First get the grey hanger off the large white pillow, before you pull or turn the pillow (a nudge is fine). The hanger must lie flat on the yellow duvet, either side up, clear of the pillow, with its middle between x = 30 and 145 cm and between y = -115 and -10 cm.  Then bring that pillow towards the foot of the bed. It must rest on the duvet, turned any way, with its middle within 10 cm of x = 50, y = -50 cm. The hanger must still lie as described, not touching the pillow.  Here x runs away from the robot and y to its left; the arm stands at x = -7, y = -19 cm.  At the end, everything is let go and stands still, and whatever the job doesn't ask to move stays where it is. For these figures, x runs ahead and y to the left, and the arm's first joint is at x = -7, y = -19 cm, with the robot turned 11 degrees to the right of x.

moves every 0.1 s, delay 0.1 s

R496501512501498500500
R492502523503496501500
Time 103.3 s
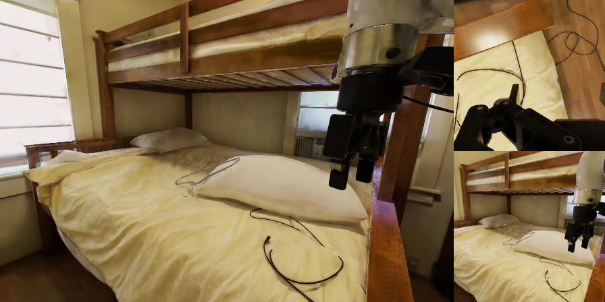C511 R551530325495600493419492441088e658445273

R482505550506492502493
R475506574509488502493
R469507592510486502490
R465509599510485502500
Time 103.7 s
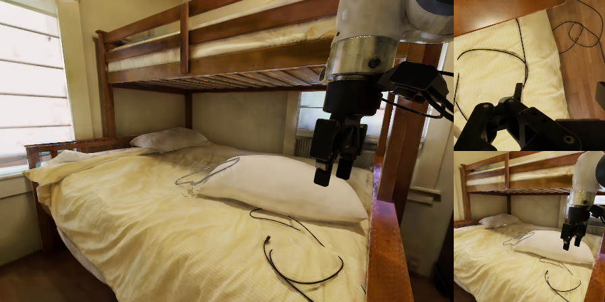C511 R546531340492600501425495434080e652443279

R462509601510484501492
R461510601510484501500
R461509601511484501491
R461508601511484502495
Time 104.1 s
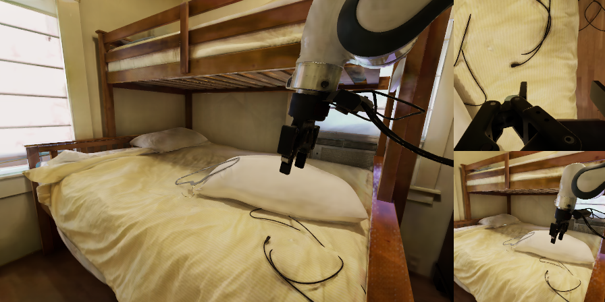C511 R535535371488599511437501422069e637442294

R461508600511484502491
R462508600511484502495
R462509599511484501492
R462510598511484501495
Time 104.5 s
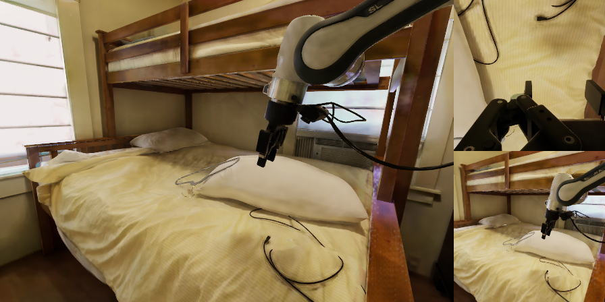C511 R527537395483597518448507415061e625444307

R462510597511485501491
R463511596511485502495
R464512595511486502492
R464512594511486502495
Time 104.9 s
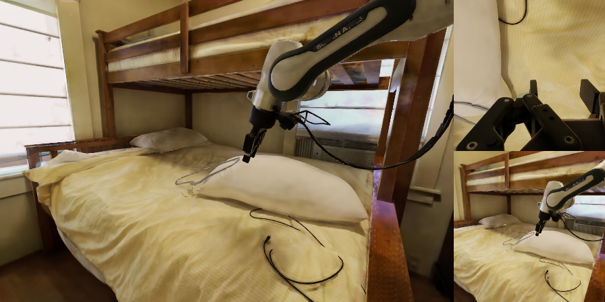C511 R518541420478594525460514410052e614451322

R464512593511486502490
R464512593510486502495
R463512592510487502491
R462512591510487503500
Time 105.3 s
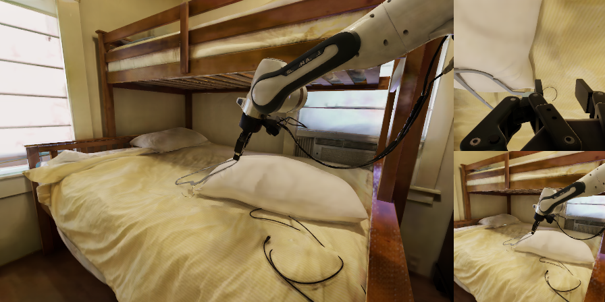C511 R509545447473591532472524407040e605466338

R467510576508489503495
R472508561506491503500
R481503540503494502500
R487498523501496502500
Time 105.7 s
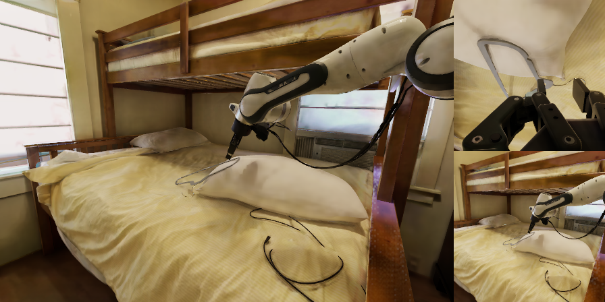C511 R502549463468588535478530407037e599478348

R491495512
R495493506
R497494503
R499496503
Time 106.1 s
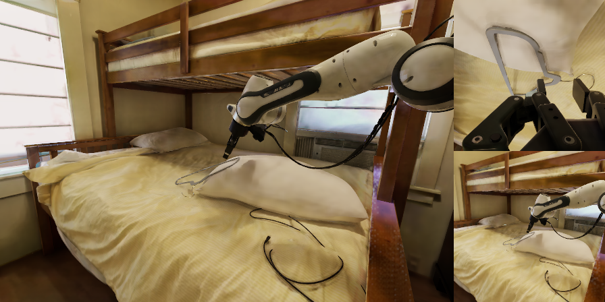C511 R501548464467588535479530407037e598483350

R500498503
hold
hold
R499501499
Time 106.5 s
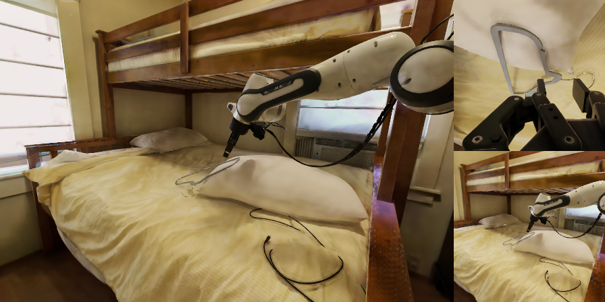C511 R501548465467588534480529406037e598483351

R498501498
R499500498
hold
hold
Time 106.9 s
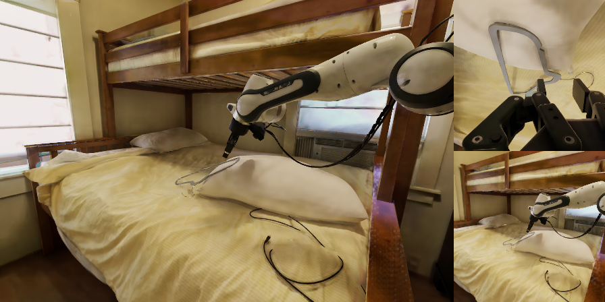C511 R500548465466588534480529406037e598485351

hold
R500505503
R499510506
R496520512500501501500
R495529518501501502500
R493534523501502503493
R492536526502502504493
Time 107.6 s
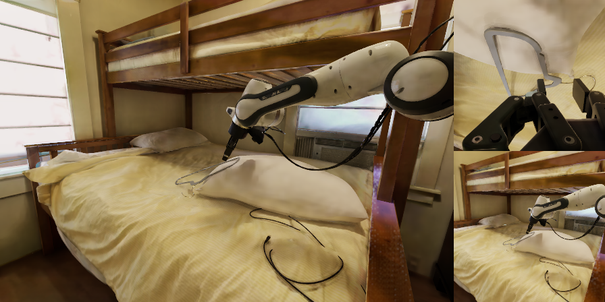C511 R500555467466588533479527406034e597489353

R491532526502501504493
R491528525503501504500
R491521521503501504500
R492517518503501503500
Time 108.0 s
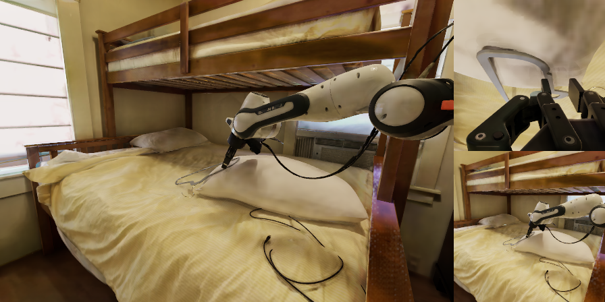C511 R499565473465587534477527406027e595500357

R493511514503500503500
R496510510
R497507507502500501493
R499507506501500501493
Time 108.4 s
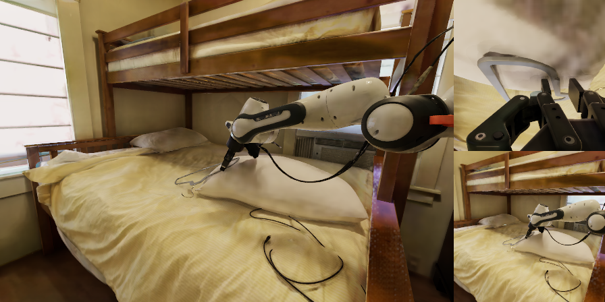C511 R497567474463586534477527407025e594505358

R500507505501500500489
R501507504501500500494
R502506503501500500492
R502506503
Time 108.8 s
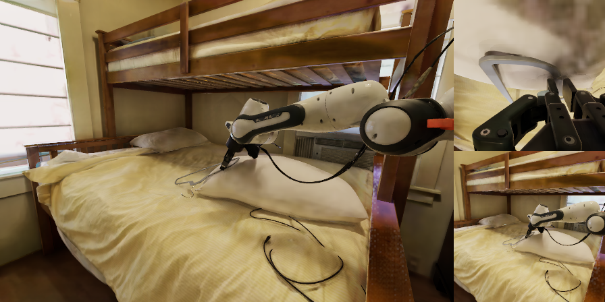C511 R497567475463586535477528407014e594507358

R502506503501500499486
R502506503501500499488
R502506502501500499489
R503505502500500499490
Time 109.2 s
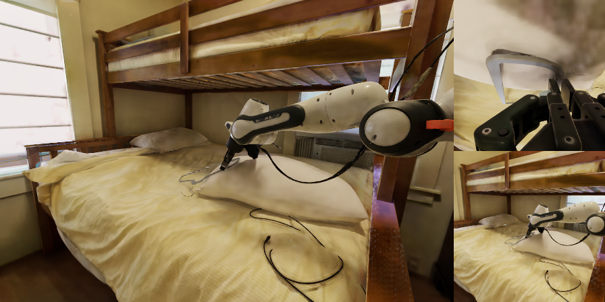C511 R497567475463586535477528407010e594507358

R502500498
R501494495
R499485489
R498475483
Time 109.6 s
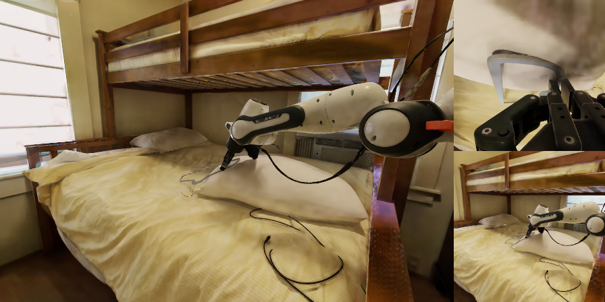C511 R497567475463586535477528407010e594507358

R497471480
R497468478
R498470481
R500475485
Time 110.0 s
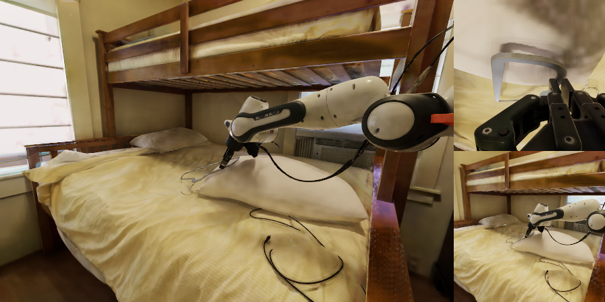C511 R496563473463586534479528406010e594503357

R501481488
R501484490
R501485491
R500484492
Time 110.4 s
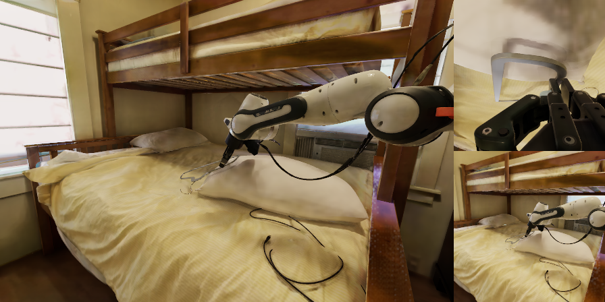C511 R496562472462586535478528407010e594500356

R501485492
R502490492
R502497493
R502504495
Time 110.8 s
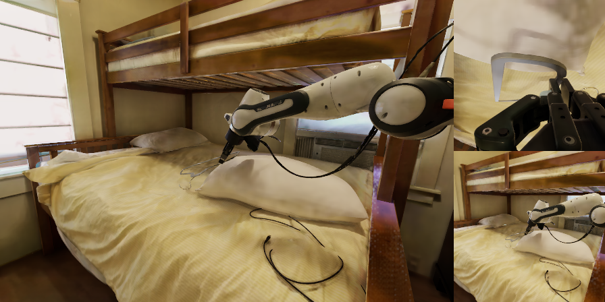C511 R496557470462586535477528407010e595497355

R502507497
R500506500
R499503501
R498500502
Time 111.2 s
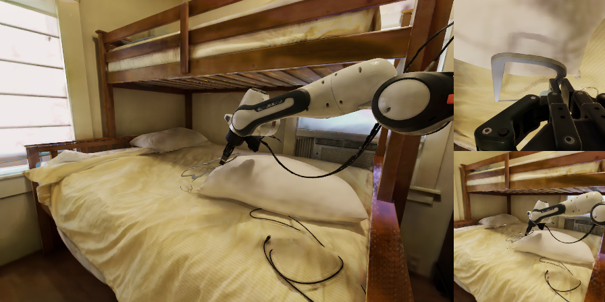C511 R497559469464587535477528407010e595495355

R498498502
R498499502
R498499502
R498499502
R498499502
R498499502
R498500502
R499501502
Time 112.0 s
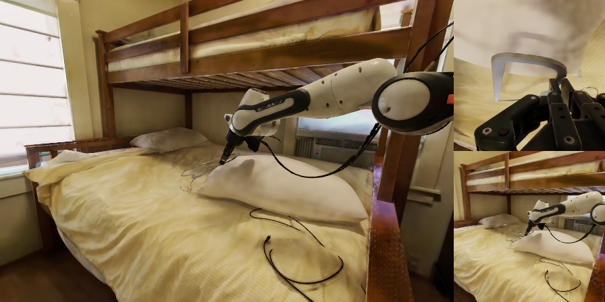C511 R496559470463586535477528407009e595495355

R499502501
R499502501
R499502501
R499502501
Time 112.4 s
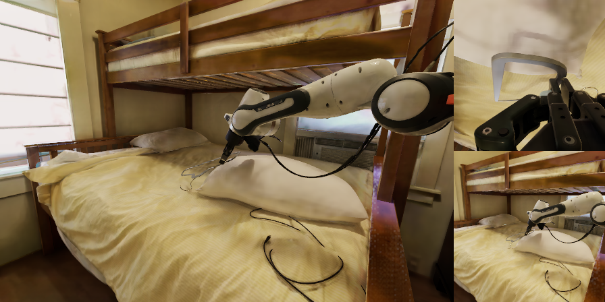C511 R496559470463586535477528407009e595495355

hold
hold
hold
hold
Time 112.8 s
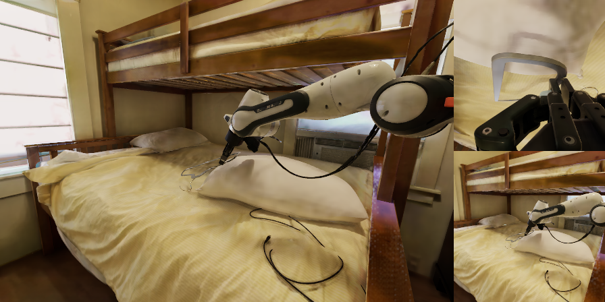C511 R496559470463586535477528407009e595496355

R501499498
R501500498
R501500498
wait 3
R493500492500503503491
R485500486500505505491
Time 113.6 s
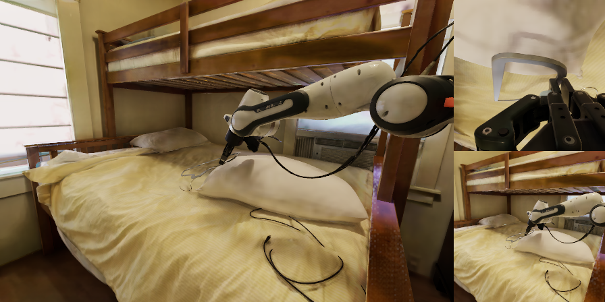C511 R495559470463586535476528407009e594496354

R468500471500511511491
R455501458500516515491
R448503448499519518491
R448504444498521518491
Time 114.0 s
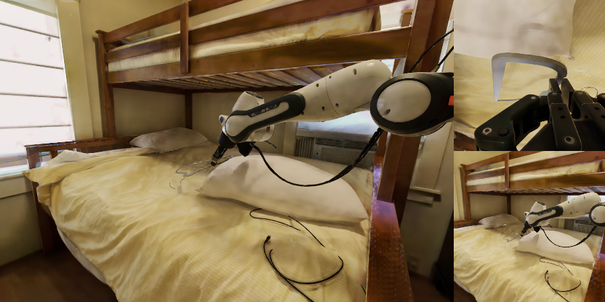C511 R482560461457581540463524410009e590495350

R452509445498521518491
R457514449498520517491
R461523454499519516491
R462530458499517515491
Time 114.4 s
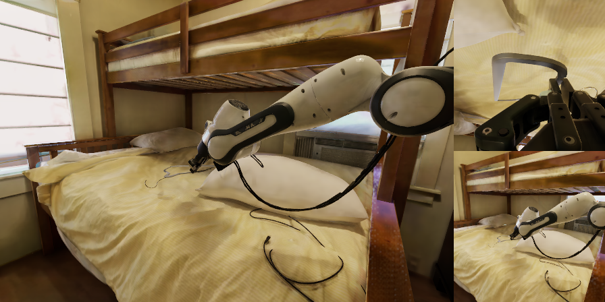C511 R463565442452574547442514420009e580495339

R461538462500516515491
R460544464500515515491
R462546469500513514491
R462545474501511513491
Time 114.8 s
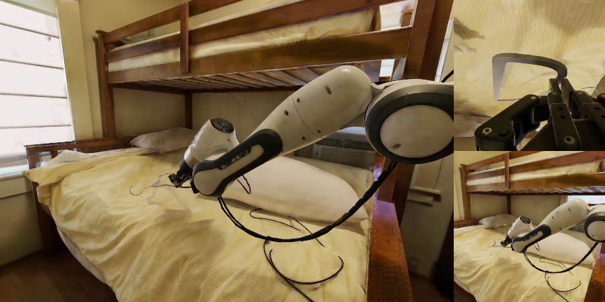C511 R453576430452570552431506428009e572502331

R468540483501508511491
R473536490502506510491
R480532498502504508491
R486528503502502506491
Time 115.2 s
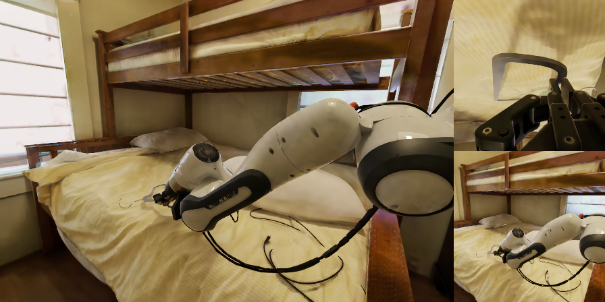C511 R445589422452568556426502433009e567514326

R489525505502501505491
R492524505501501504491
R494520505500501504491
R497517505500501503491
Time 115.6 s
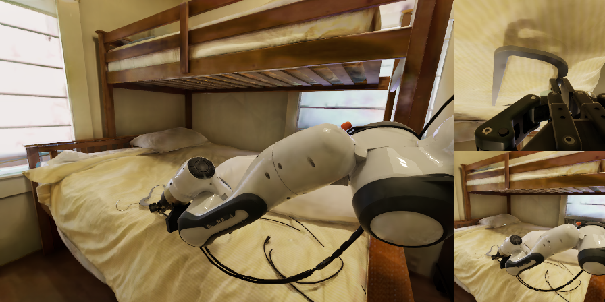C511 R442595421450565557426502433009e566523327

R499513506
R501509507
R502507507
R503507507
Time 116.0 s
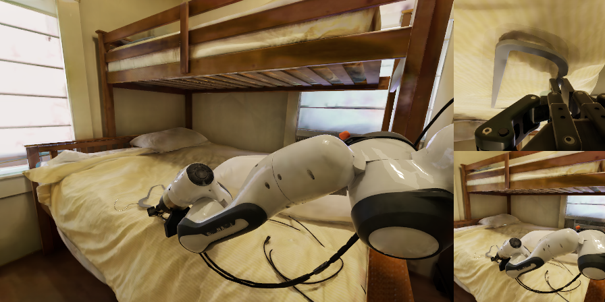C511 R441597421449565557426501433009e567527327

R503506507499502501519
R503506506499502501519
R504506506499501501518
R502503504499501501509
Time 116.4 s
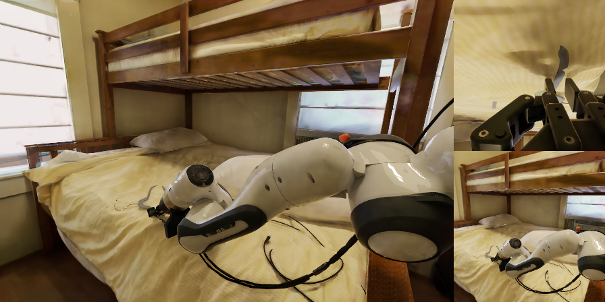C511 R441598422450565557425501434028e567528328

R501500503
R499498501
R498498499
R499499499
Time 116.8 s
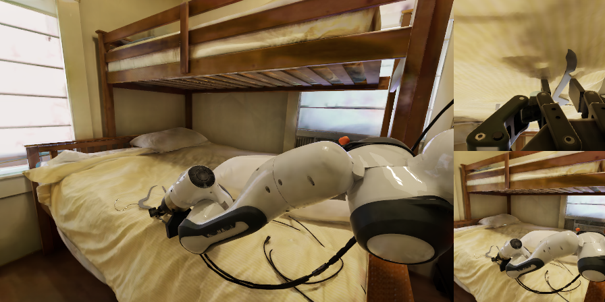C511 R442598423450565557425500434028e567529328

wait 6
R503492497
R506484494
R517469495
R529456496499501499500
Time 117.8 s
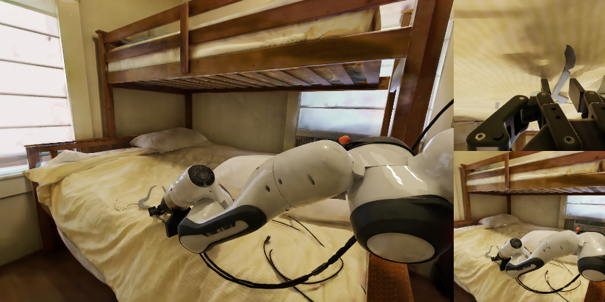C511 R442595424449564558425499434028e567523328

R545450502497503498500
R558449505495504497500
R572455512493506496492
R581461516491506495492
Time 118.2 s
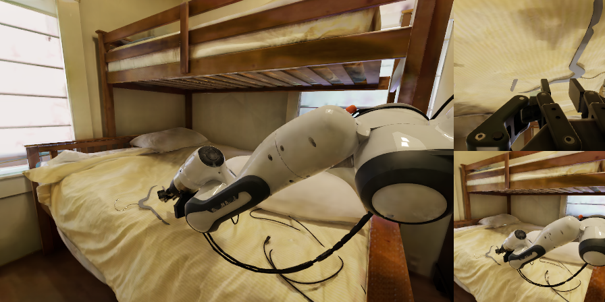C511 R452581431452565560421499438026e568509327

R586466521490506495490
R588468523490506495500
R588469524490506495492
R586469523490507495500
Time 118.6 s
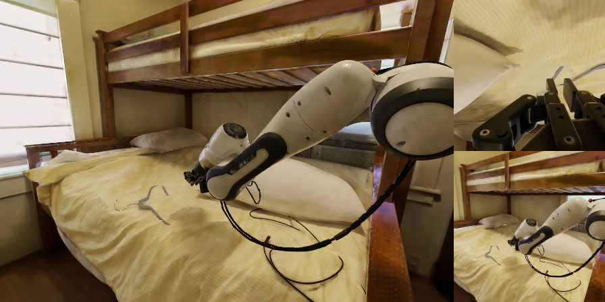C511 R476571445460570559416497446015e576491331

R584469522490506495493
R583469522490506495500
R581469523490506495492
R581469524490506496500
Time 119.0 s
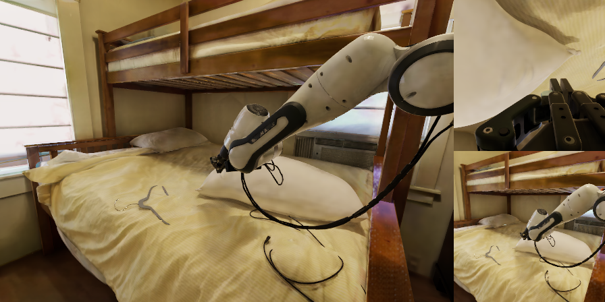C511 R500562459469576557411497455007e586480336

R579470525490506497493
R578473526490507497500
R578478527490507497500
R576481529490507497500
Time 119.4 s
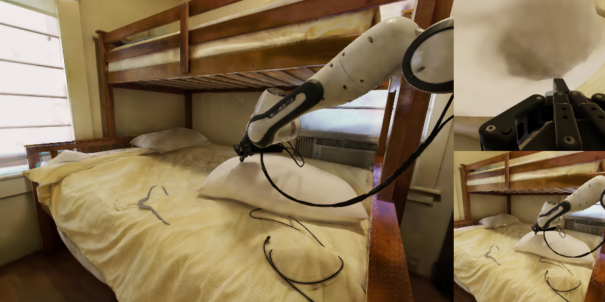C511 R527553473478582553406497465000e598473341

R574486533491507497500
R573490537491507498500
R573495540492507498500
R572499543492508498500
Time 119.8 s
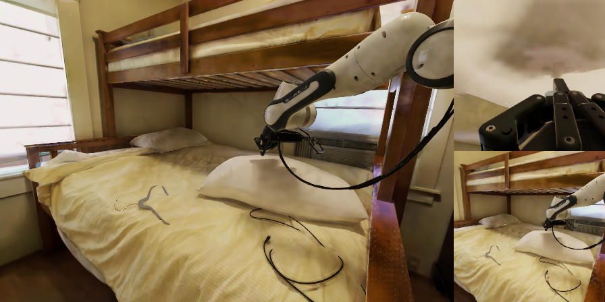C511 R552549485485587547403497475000e605473347

R571507547492508497500
R568514549493508497500
R566521551493507497500
R564527552494507498500
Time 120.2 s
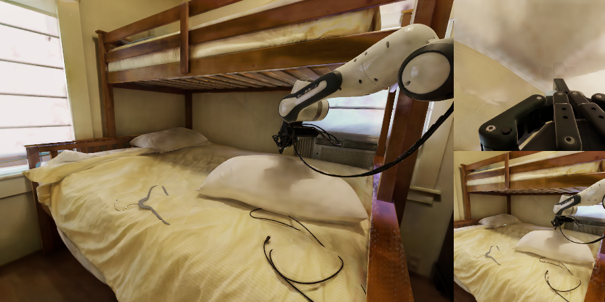C511 R576552497493591540401499484000e612481356

R550526544496506498500
R536523537497504499500
R515515524
R501507515
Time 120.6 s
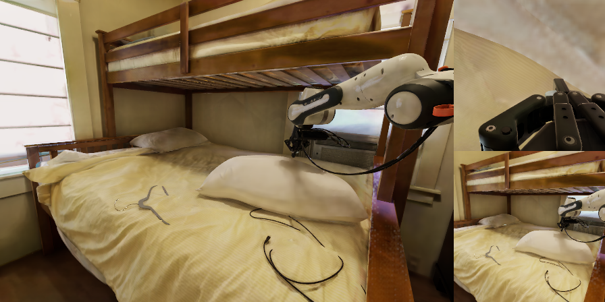C511 R589558507496593536401500490000e616492364

R494501508
R494498504
R496498503
R499499502
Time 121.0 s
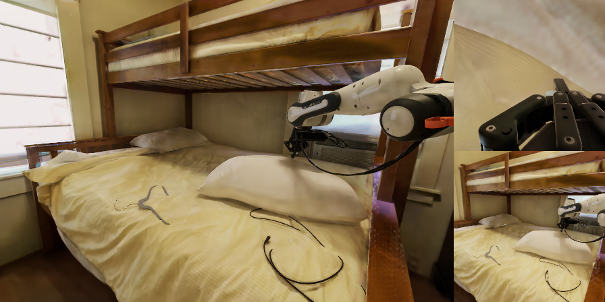C511 R588558508496593537401500489000e617497366

hold
R501502501
R501502500
hold
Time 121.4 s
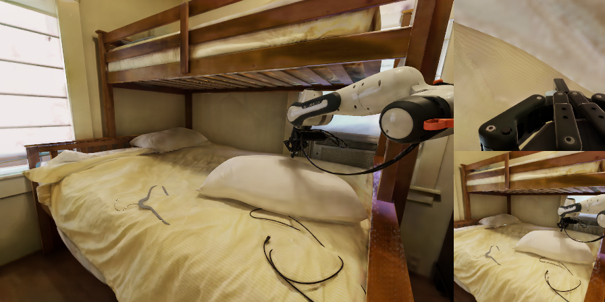C511 R588558508495593537401500489000e617498367

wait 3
R501506502
R502512503
R503523505
R504532506
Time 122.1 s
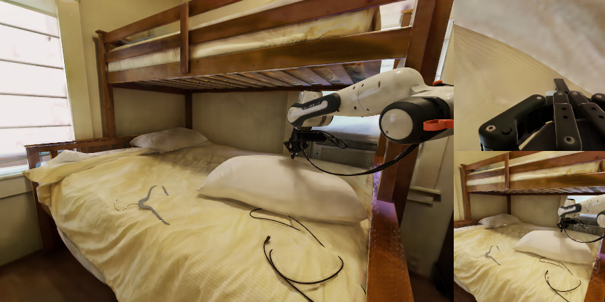C511 R588562508496594535401500489000e617499367

R500530502
R496524497
R493514485
R493507474
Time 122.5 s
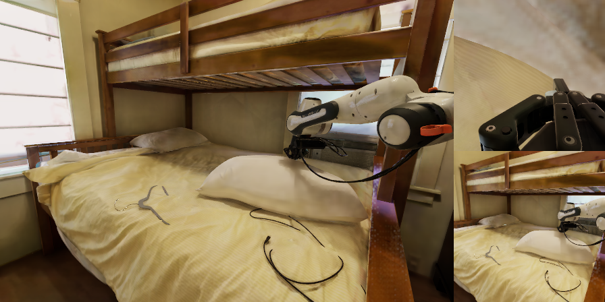C511 R588569509495593536401499489000e616499367

R495501460
R498498448
R499499439
R501499434497500498500
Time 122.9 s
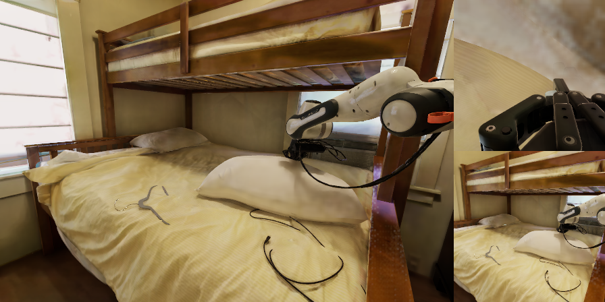C511 R585569502494592539401498489000e614489362

R503500431497500498500
R504501430498500498500
R504502429498500498500
R505503429498500498500
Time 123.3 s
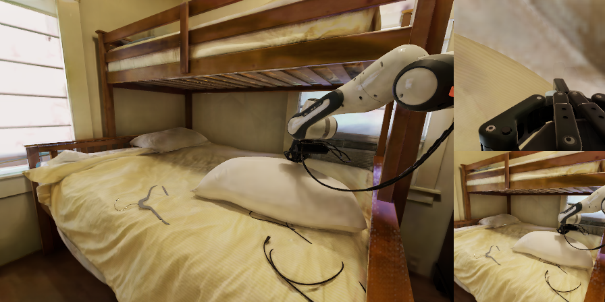C511 R584569492494592539401498489000e613478355

R504503429498500497500
R504504429498500497500
R502504430498500498500
R502504431
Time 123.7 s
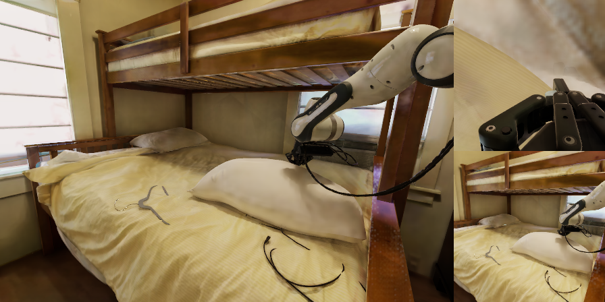C511 R582568477494592539401498489000e613468346

R503505439
R504505446
R505505458
R506505467
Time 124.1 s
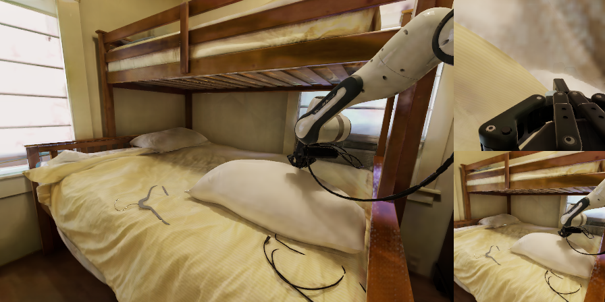C511 R581568469494592538401498489000e613463341

R507505474
R507506478
R507506480
R506506481
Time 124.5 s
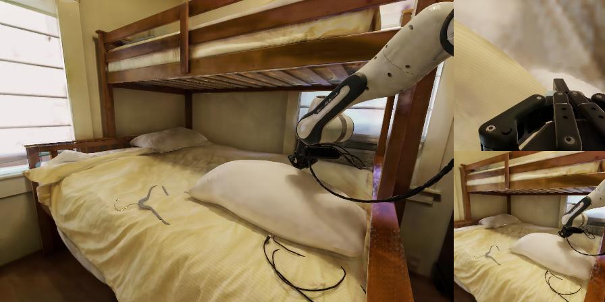C511 R582568466494592539401499488000e614460339

R506507483
R505507487
R505507491
R503507496
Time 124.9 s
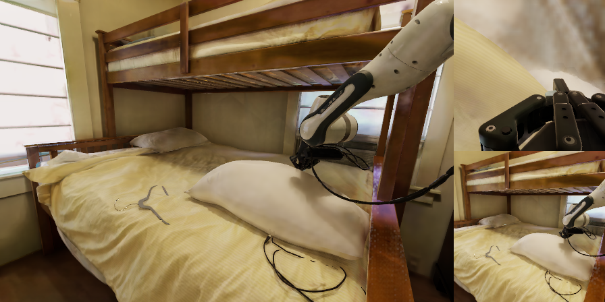C511 R583568463495592538401499489000e615459337

R502507499
R501506500
R500505501
R500504501
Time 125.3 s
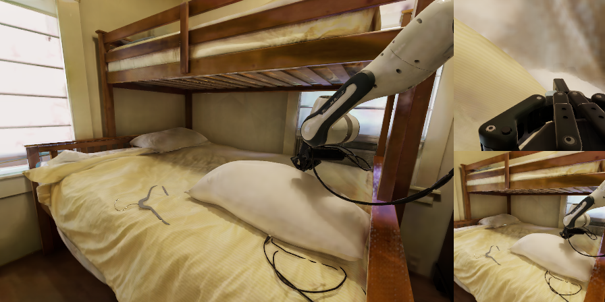C511 R583568462495593538401499489000e615459337

R500504501
R499504502
R499504502
R499504502
R499504502
R499504502
R499503502
R499503502
R499503502
R500498506
R501492510
R501480515499500499514
R501468519499500499505
R496458513500500500526
R490450505501500501517
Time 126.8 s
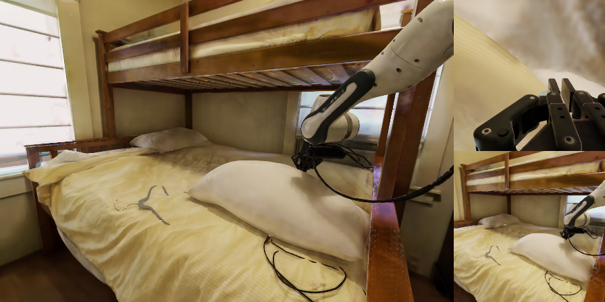C511 R584566463496593536401500489008e615458336

R486447490502500501540
R484446476502500501536
R483447466502500501540
R484449459501500501540
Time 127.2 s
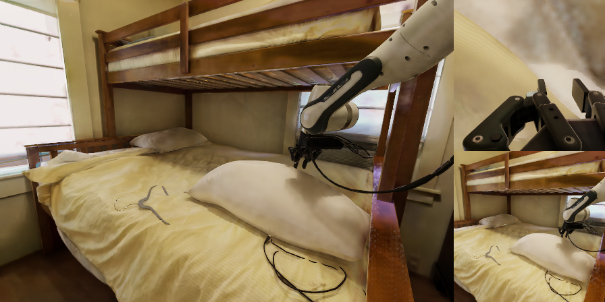C511 R578555456497593536401501488049e618453330

R490456465501501502540
R494461473501501502535
R500470485502501502526
R503477495502501501517
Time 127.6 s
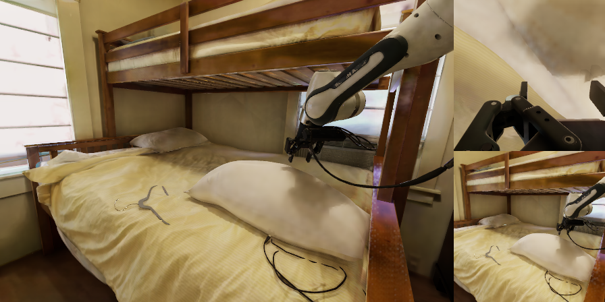C511 R575549447496593536401501488084e621449323

R504481501502501501508
R504482505
R502482506
R502481507
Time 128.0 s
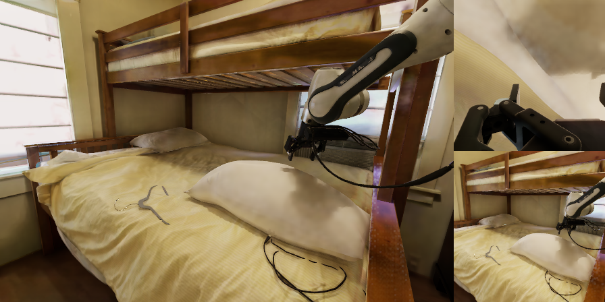C511 R575549446497593535401501489088e623448321

R501482506
R500486505
R499492504
R499498503
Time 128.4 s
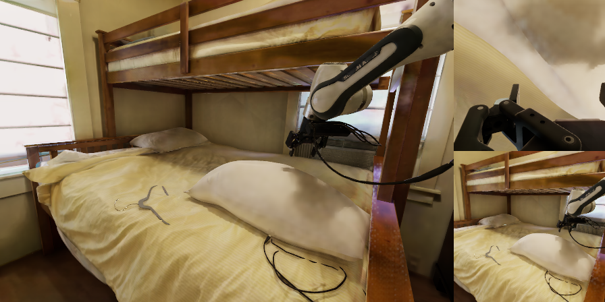C511 R576544447495593537401499489088e624447320

R499501502
R499503502
R499503503
R499503503
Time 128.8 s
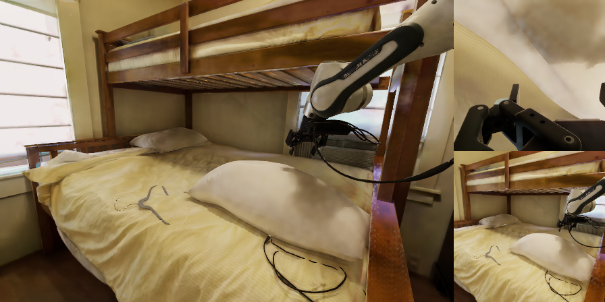C511 R576544447495593537401500489088e624447320

R499503503
R499502503
R500502502
hold
hold
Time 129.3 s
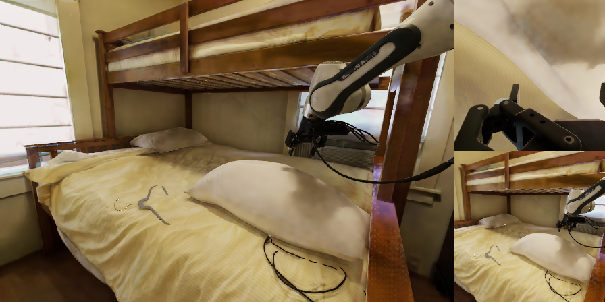C511 R576544448496593537401500489088e623448321

hold
hold
hold
hold
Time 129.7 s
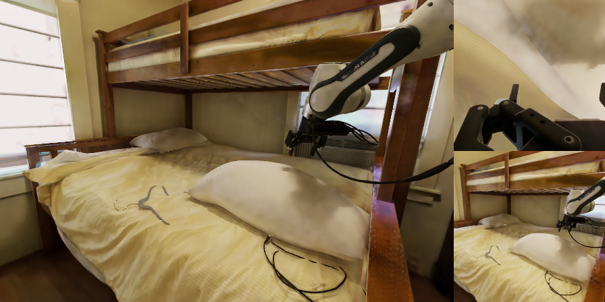C511 R576544448496593537401500489088e623448321

hold
hold
hold
hold
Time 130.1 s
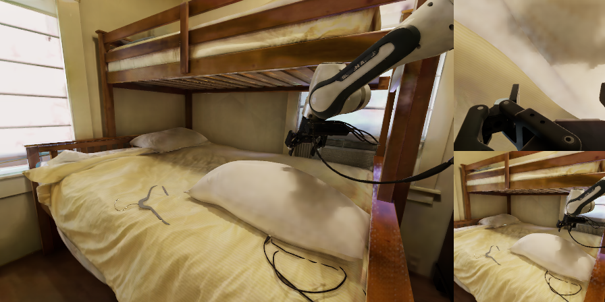C511 R576544448496593537401500489088e623448321

hold
hold
hold
hold
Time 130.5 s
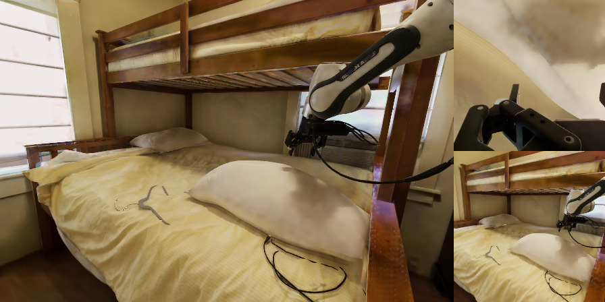C511 R576544448496593537401500489088e623448321

done
